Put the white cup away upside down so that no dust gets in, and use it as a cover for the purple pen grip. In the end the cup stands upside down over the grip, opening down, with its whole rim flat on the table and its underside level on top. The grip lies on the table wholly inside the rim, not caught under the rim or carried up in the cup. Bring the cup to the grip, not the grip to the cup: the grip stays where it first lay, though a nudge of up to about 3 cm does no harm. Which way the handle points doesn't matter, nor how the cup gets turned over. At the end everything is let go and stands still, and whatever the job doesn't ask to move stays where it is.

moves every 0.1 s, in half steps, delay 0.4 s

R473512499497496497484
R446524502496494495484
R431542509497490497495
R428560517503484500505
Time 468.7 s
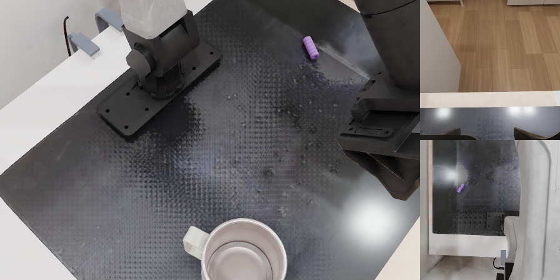C563 R545583286553569451431502427074

R432570519503480500500
R438566520503480500500
R440562523503478497500
R439562521502476496500
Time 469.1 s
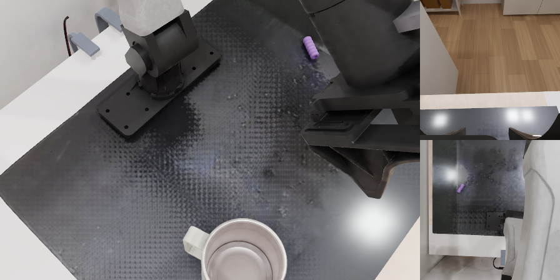C563 R533584284557563447431501428057

R443562523502476496500
R446560523500474494500
R444560524499472493500
R451558526501472492500
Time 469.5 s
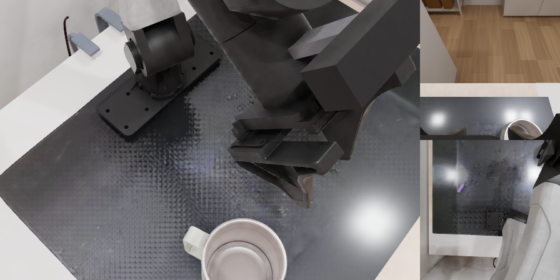C563 R520590285560560447433501426057

R454558526499470490500
R452556523496470490500
R469548519498474491500
R473546515496474490500
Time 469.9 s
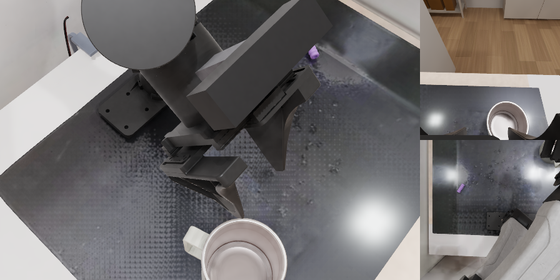C563 R508596285563558448436501424057

R469544516495476488500
R478538511495482491500
R480528504489480494500
R480524507492484491500
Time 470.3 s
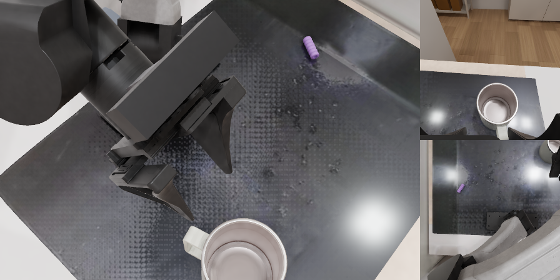C563 R499600287568555452441502419057

R474526504493486492500
R485512495489488496500
R488506492487488498500
R488506495490492495500
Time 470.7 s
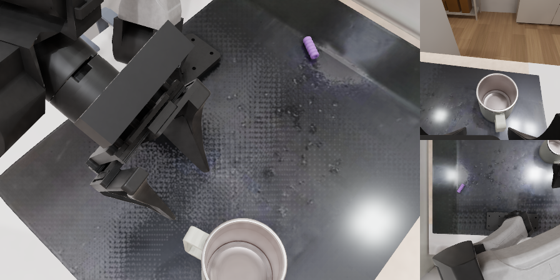C563 R494606289573553457446506416057

R485510497495494494500
R487510498495494494500
R487508498496494495500
R489508499496494495500
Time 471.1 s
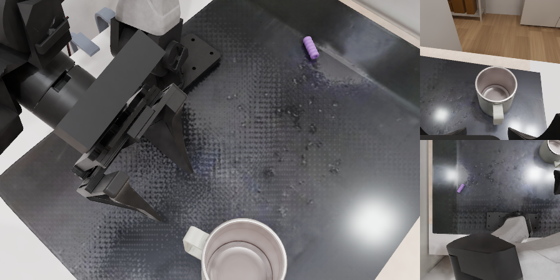C563 R490607288575551457449503414057

R489508499496496495500
R495506497498496494500
R500502497498498494500
R504502499500498494500
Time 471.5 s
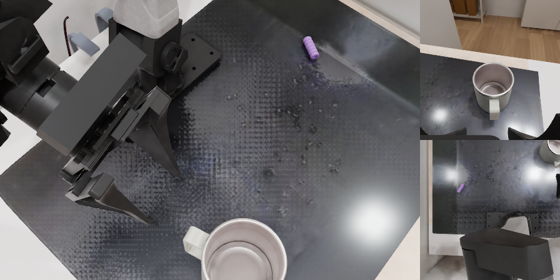C563 R487609288576550458451501413057

R504502502502500493500
R504502502502500493500
R504502502502502493500
R503502500503500495500
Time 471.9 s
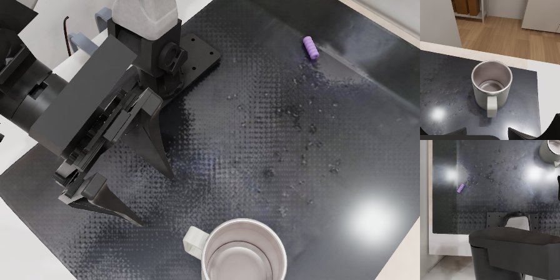C563 R486609288576549458452499412057

R504502502
hold
hold
hold
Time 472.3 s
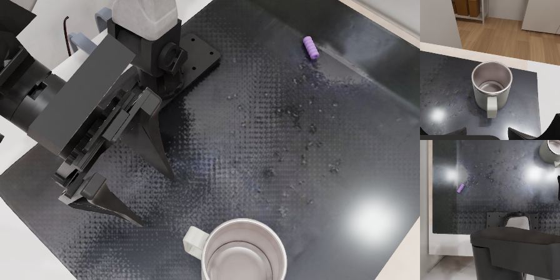C563 R486609288577548458452500412057

R506518492
R511536482
R521550482
R537560494513502491500
R545554500518502490500
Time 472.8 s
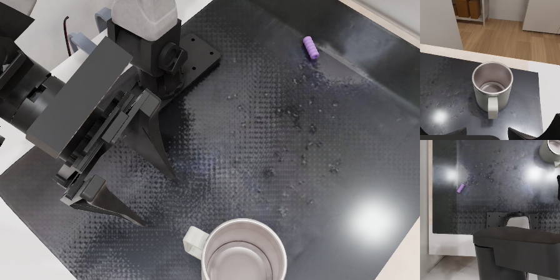C563 R486609287577548458452500412057

R546544505519504489500
R543538510521504490500
R530528516519506491500
R526526517518504493500
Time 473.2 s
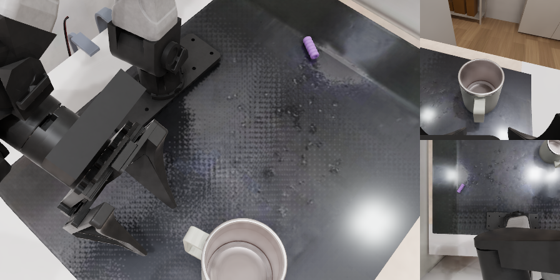C563 R488616280576547456454492412057

R523524512513504497500
R525524510511502498500
R523524514511502498500
R520524514510504499500
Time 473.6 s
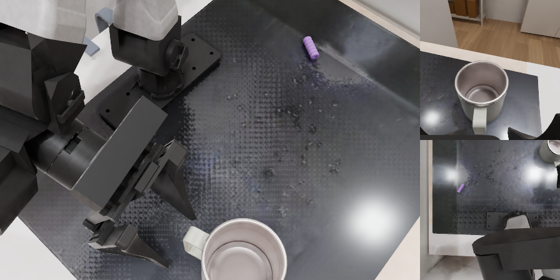C563 R493619279577546457453497412057

R519524513510504499500
R516522513511504501500
R510518515510504502500
R506518516508502503500
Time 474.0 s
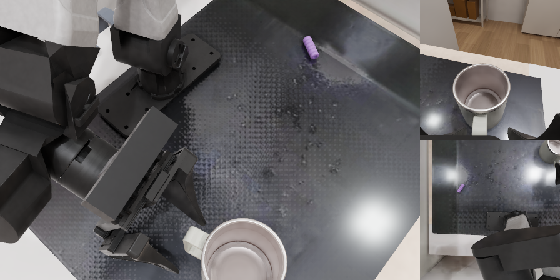C563 R496621278578545457453498412057

R503518516508502503500
R502516514507502505500
R502516514507502505500
R502516514505502503500
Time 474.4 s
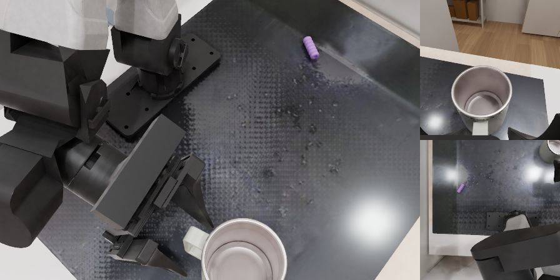C563 R497621278578545458452501412057

R503512513
R501506507
hold
hold
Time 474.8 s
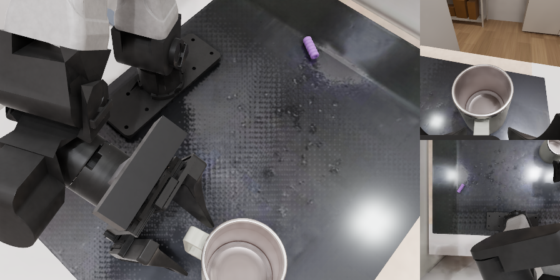C563 R497622279578547458452502412057

hold
hold
R500500500500500500460
R500500500500500500460
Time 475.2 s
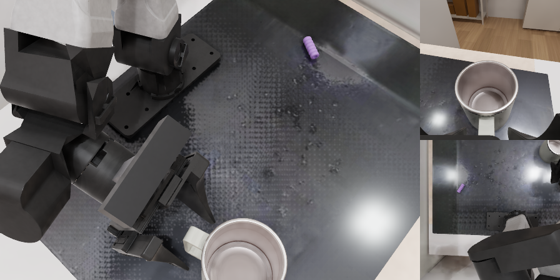C563 R497623280577548458451502413057

R500500500500500500460
R500500500500500500480
R501500502502500499485
R500500500500500500485
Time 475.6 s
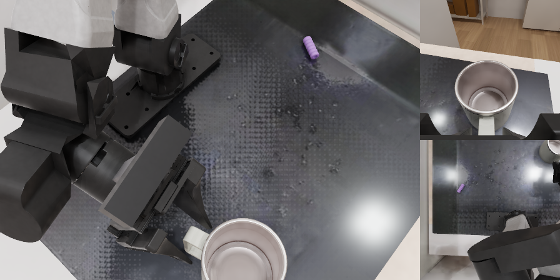C563 R497623280577548458451502413021

R501500502500500500485
R509480516511502506490
R519462531522506513490
R524450540530510519490
R522446531531514523490
R519444526531518526490
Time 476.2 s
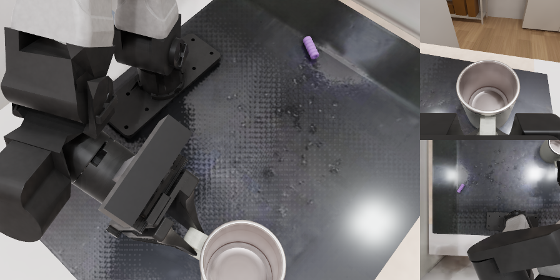C563 R498623280577549459452502413016

R521444524532520528490
R524446524532522528490
R524450524532524528490
R525452523532526528490
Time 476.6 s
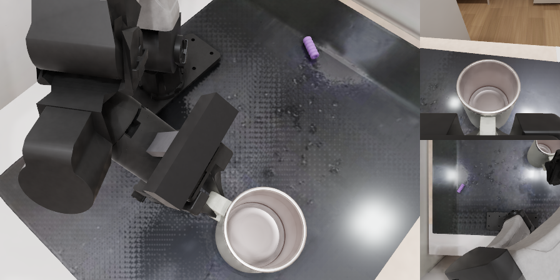C563 R504617293568568472449517415016

R528454523534526527490
R531460521534526527490
R532468522534526527490
R537472524534524527490
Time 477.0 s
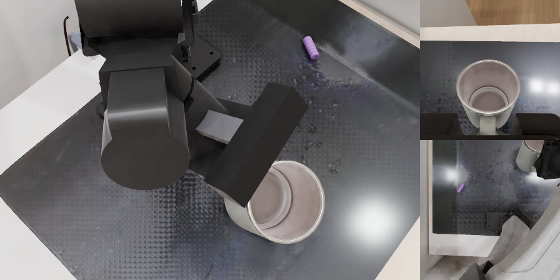C563 R509612301554583486442525422016

R538474523534524524490
R542478521534524524490
R544482523534524524490
R548486525534522524490
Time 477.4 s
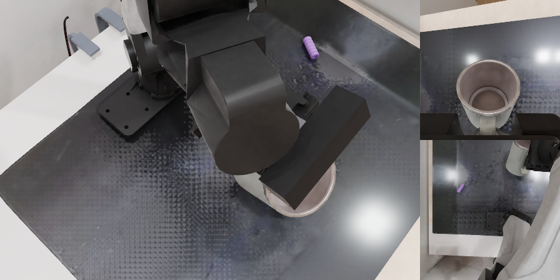C563 R514609308541591499433529431016

R549490526534522524490
R552494526535522522490
R552496526535522522490
R555500527537522521490
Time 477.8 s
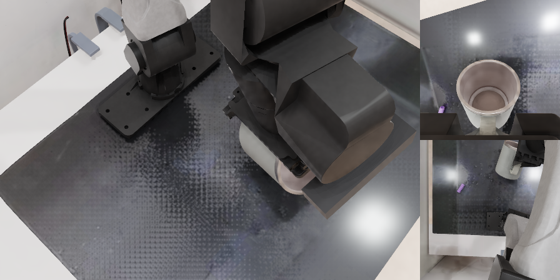C563 R519607314526595516424531443016

R556500528535520520490
R548496522528516510490
R543496519524516506490
R540494516522514504490
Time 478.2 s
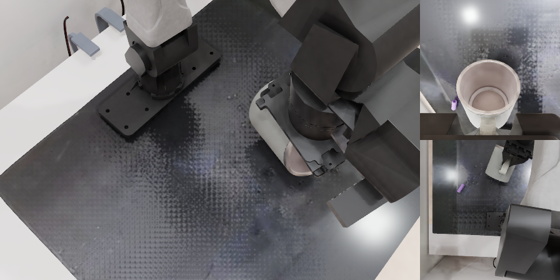C563 R525609320512594533415527455016

R540496516522512504490
R539494514521510503490
R535492512520510501490
R529496506514508498490
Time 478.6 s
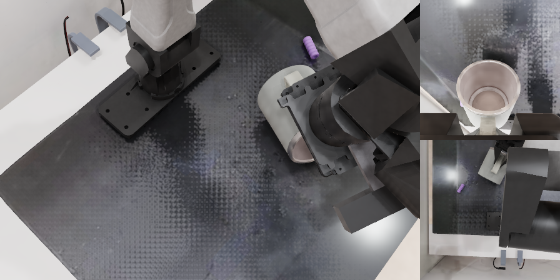C563 R529611323506590543410523464016

R527500503510506496490
R523504502508504493490
R521504500506504495490
R518502500506504495490
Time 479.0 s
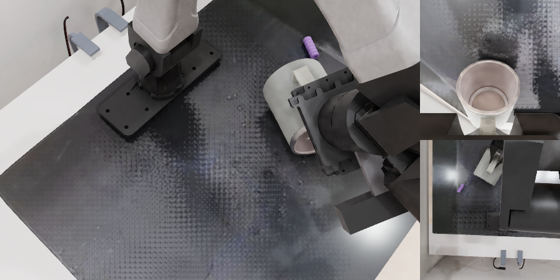C563 R531612326503587550408521469016

R517502501507502496490
R516502500507502496490
R516502500507502496490
R516502500506502495490
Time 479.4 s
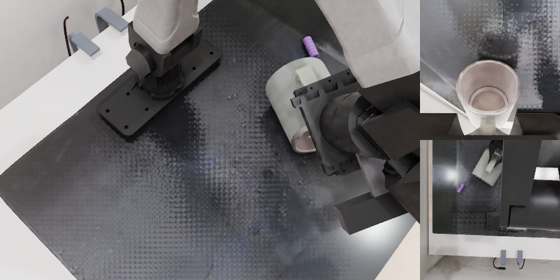C563 R532612326504586550407522469016

R513500500
R509498498
R506498498
R506498498
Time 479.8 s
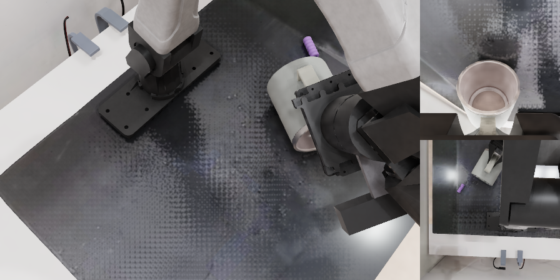C563 R533613326504585552407523471016

R505500496
R503500497
hold
hold
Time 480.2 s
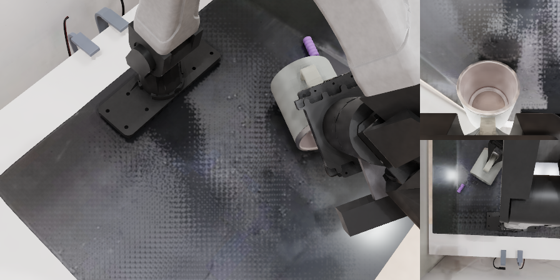C563 R534613326506585553407524471016

hold
R499504498
R499510498
R499514498
R497518500
R500500500
R500500500500500500490
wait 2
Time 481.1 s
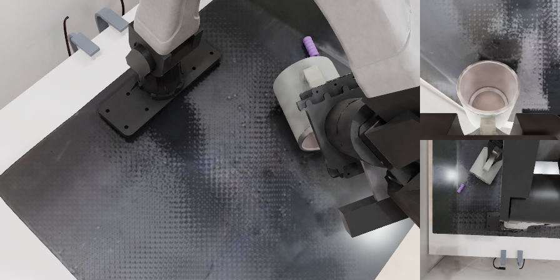C563 R534613326507584553408526472016

R500502500500500500529
R500502500500500500529
R500500500500500500526
R497500500500500500505
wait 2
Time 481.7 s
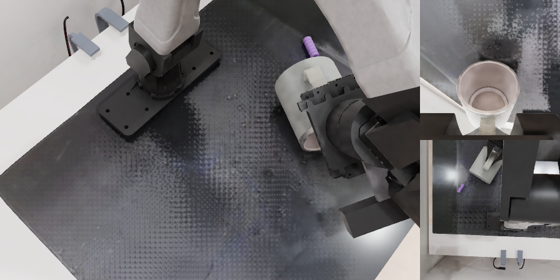C563 R535613326508584553408526472040

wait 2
R497496500483504499500
R496490498469508495500
R491488502457512493500
R484488506454516495500
R483498504453518498500
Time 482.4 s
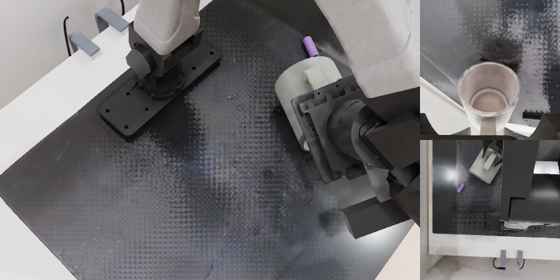C563 R535614325509585552408527471045

R479504503455520500500
R479508503453522498500
R479508500453524498500
R479508497453524498500
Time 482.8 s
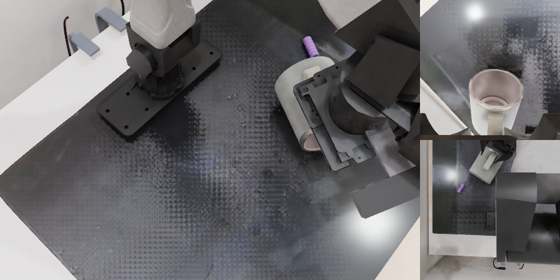C563 R537611325521594529410530468045

R478510493453526498500
R478512490452526497500
R478512490452528494500
R478512487451528492500
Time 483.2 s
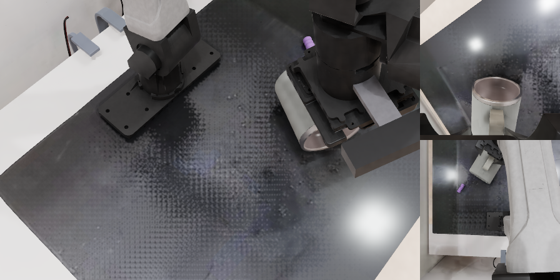C563 R537611325530595503410529466045

R477512486451530492500
R477512483448532492500
R477512480448532492500
R478510474447534488500
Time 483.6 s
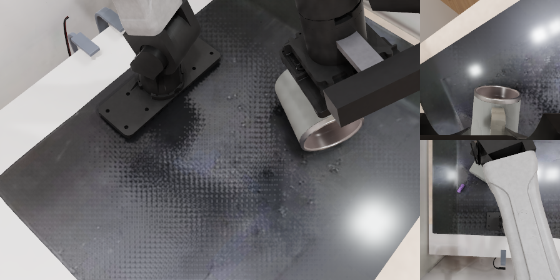C563 R537611326537590478411528465045

R481508472446534486500
R481508472443534483500
R485508471443534480500
R485502468457530481500
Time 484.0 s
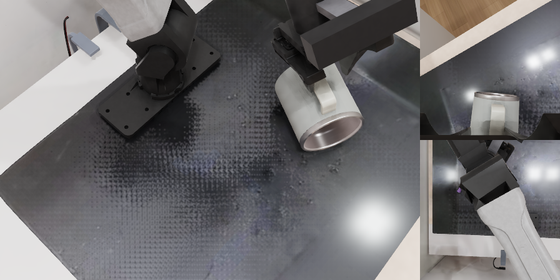C563 R537612328540580455410525464045

R488498465473526487500
R488498471484518490500
R489504481489510496500
R487508488493506498500
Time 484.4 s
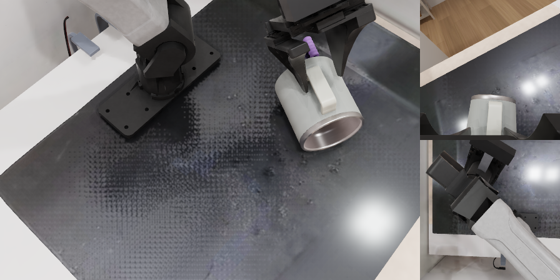C563 R536613328540563434409522465045

R487510491494506500500
R489506494
R495502497
R496502498
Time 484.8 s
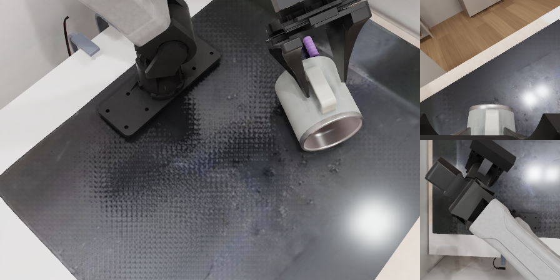C563 R535613325538558428408524470045

R496502498
hold
hold
hold
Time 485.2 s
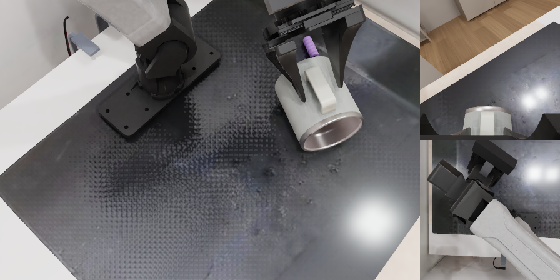C563 R535613324537556426407524471045

hold
R498502501500498503460
R498500501500498503460
R500500500501498502471
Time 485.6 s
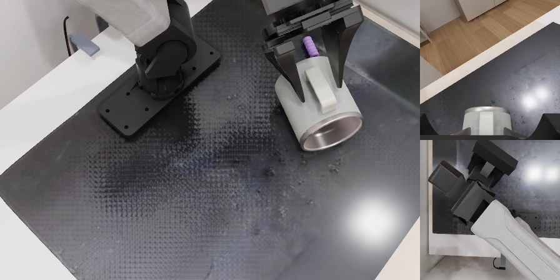C563 R535613324538556426407524471045

R500500500501500502485
R501500502501498502485
R503500503500498500485
R504482507512498505490
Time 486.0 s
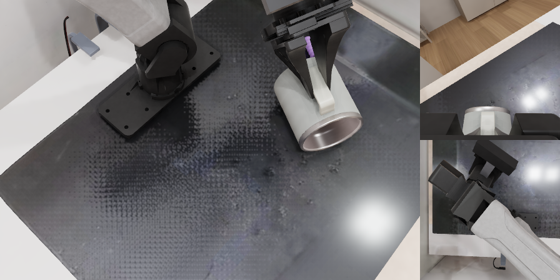C563 R535613324537556426407524471016

R505464509523498509490
R514458517539498511490
R531456526548496506490
R535462531553496507490
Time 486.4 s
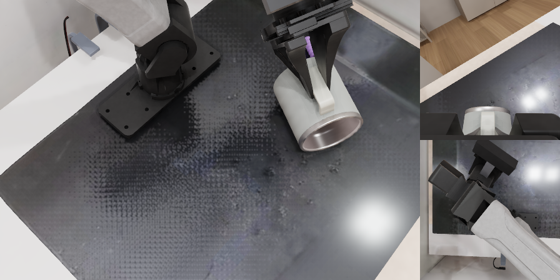C563 R534613324537557427407523471016

R533468535556494507490
R533474538556492507490
R534476539556492504490
R534478539556492504490
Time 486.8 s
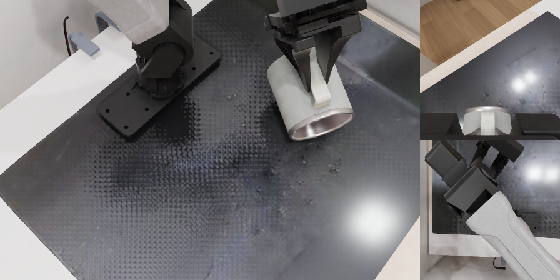C563 R533609325527574439404517477016

R534480539556494504490
R535484541556494504490
R535488541556494504490
R534492542556496504490
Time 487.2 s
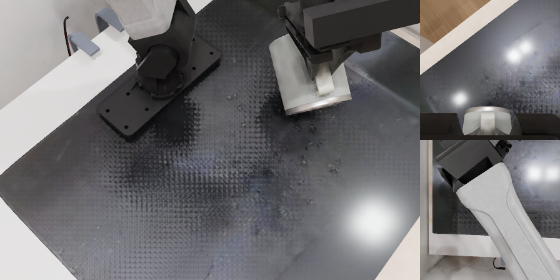C563 R534608328518591462402512482016

R533496541556496504490
R533498541556498504490
R533502541556498504490
R534504542556498504490
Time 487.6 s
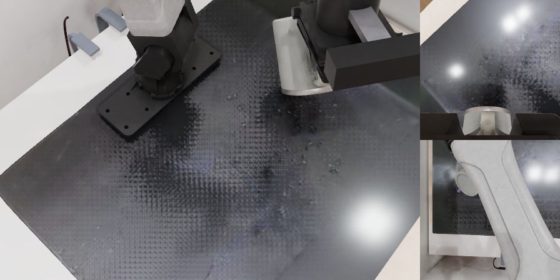C563 R535609333509599488401507485016

R531508542556498504490
R530510540554500504490
R529508536547502502490
R527502532540502500490
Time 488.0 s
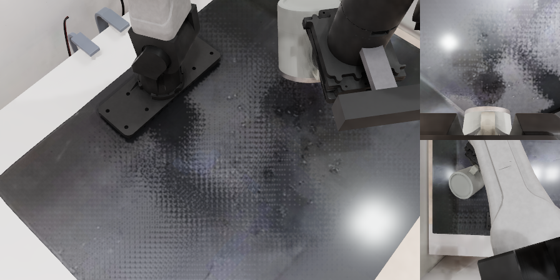C563 R536614339498598519401501486016

R524500527534504500490
R522500523528504499490
R520500520526504499490
R519502518524504500490
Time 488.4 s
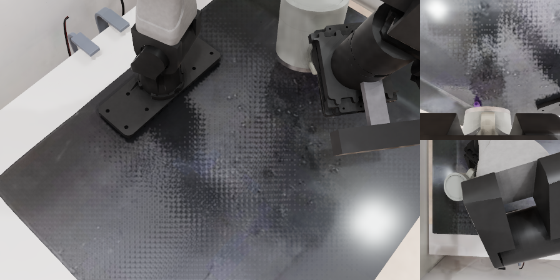C563 R538617343492592538401498485016

R517504517523504502490
R514504517523504502490
R515500511518504500490
R515496508513506500490
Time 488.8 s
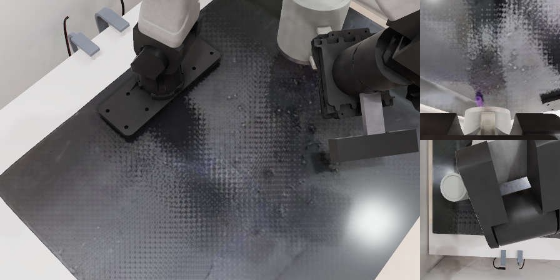C563 R538619346490587548401498484016

R514494507510506499490
R512494505507506499490
R511496504507506499490
R511496504507506499490
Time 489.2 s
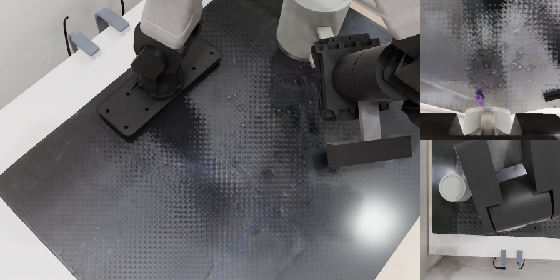C563 R539620348489583554401497484016

R510496502506504500490
R508496501
R507496499
R509496498
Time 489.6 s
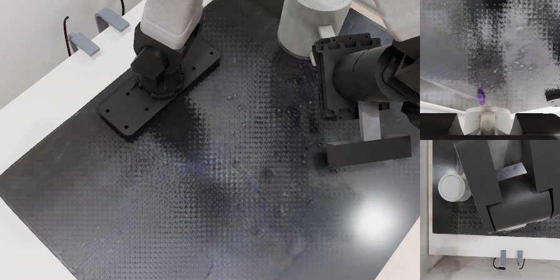C563 R539620348489582556401498485016

R507498496
R503498497
hold
hold
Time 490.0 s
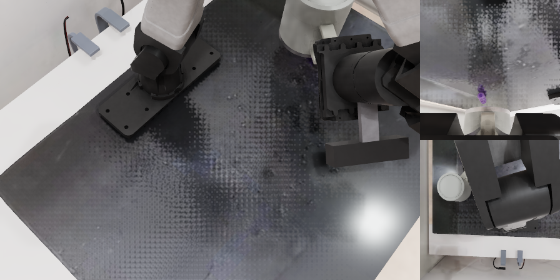C563 R540619349490581557401498485016

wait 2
R503512495499496498490
R506524492496494498490
R503524492496494498490
R502526493496494498490
R498526494496494498490
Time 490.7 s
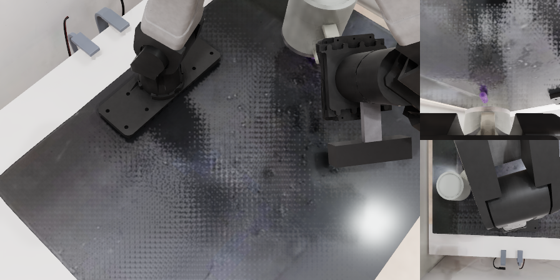C563 R540619348490581557401498486016

R496528495496494498490
R493526498496494498490
R489528499497494500490
R486530502497494503490
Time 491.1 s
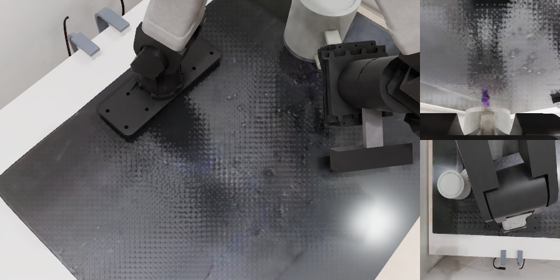C563 R542622348490581557401498486016

R481532503498494504490
R480526504500494506490
R478520506500494506490
R480516504498494504490
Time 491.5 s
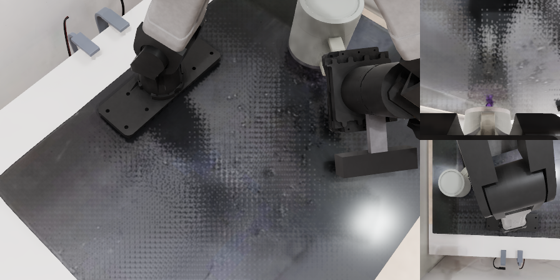C563 R544625347492582556401500486016

R480514504498494504490
R480514504498494504490
R480514504498494504490
R484512503
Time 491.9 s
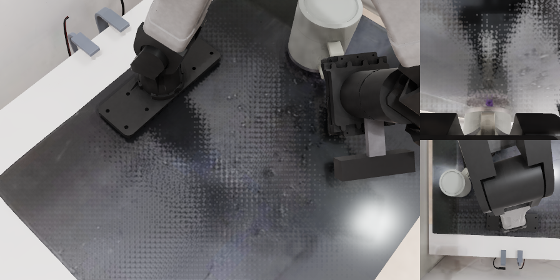C563 R543626347491582557401500485016

R490508501
R494504500
R496504498
R497504500
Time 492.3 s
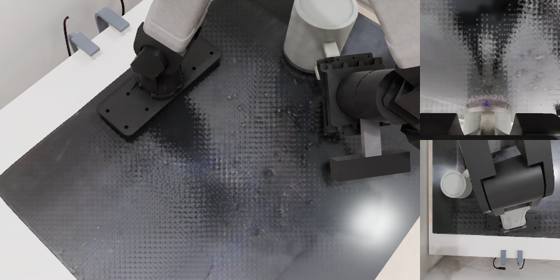C563 R541627347489582556401498484016

R497504500
R499504498
R497502497
R497502497
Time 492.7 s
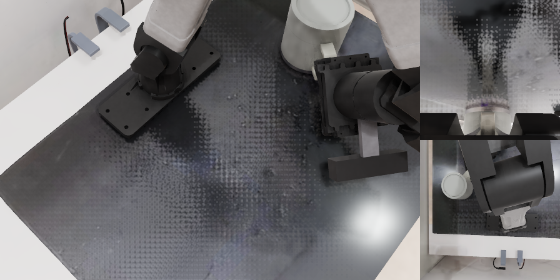C563 R541627347489582557401499484016

R499502498
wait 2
R497502497
hold
R499500498500500500540
R500498497500500500540
R504474478500500500537
R510448460502500499516
R521428439499500493500
R534424429497500487500
R526448451498498489500
R520476475499498490500
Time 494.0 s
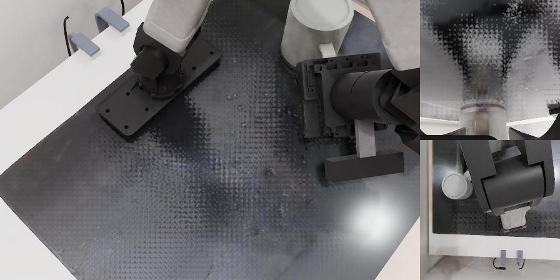C563 R539625346484581557402493483059

R512490492502498493500
R510490496503500495500
R513488497503500495500
R513488497
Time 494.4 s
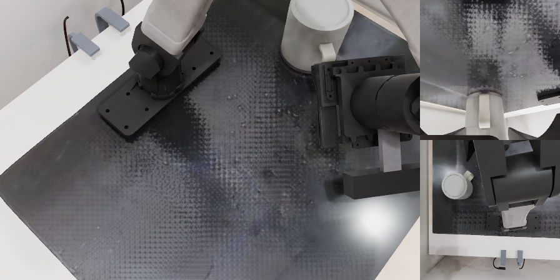C563 R541617337487583555402496483058

R513490497502502493500
R510490499
R508492501
R507492502
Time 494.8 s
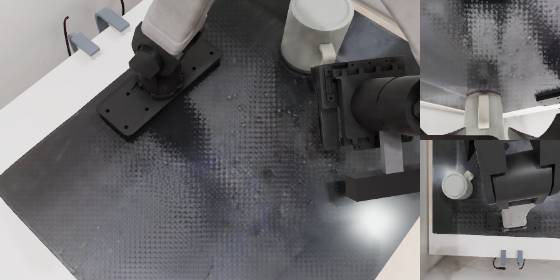C563 R542617337487582555402496482058

R504494502
R501496502
hold
hold
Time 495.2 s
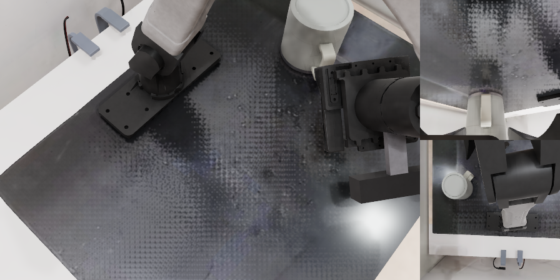C563 R543616336488582555402498483058

hold
hold
hold
hold
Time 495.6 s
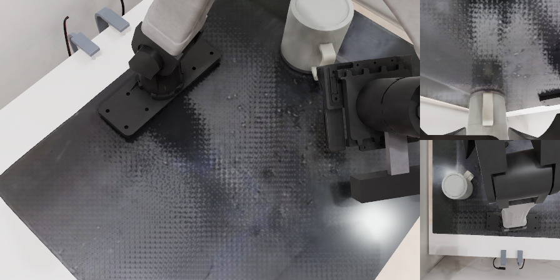C563 R543616337489582556401499483058

hold
hold
hold
hold
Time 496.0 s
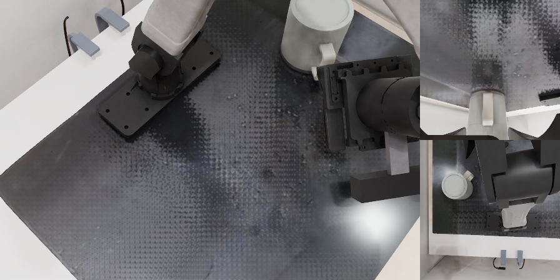C563 R543616337489582556401499483058

hold
hold
hold
hold
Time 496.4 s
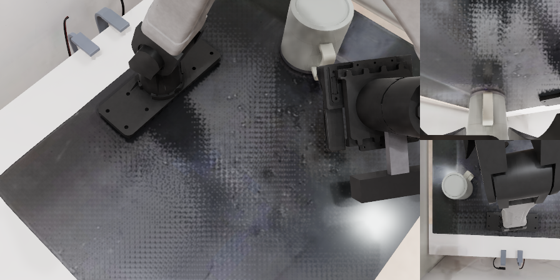C563 R543616337489582556401499483058

done
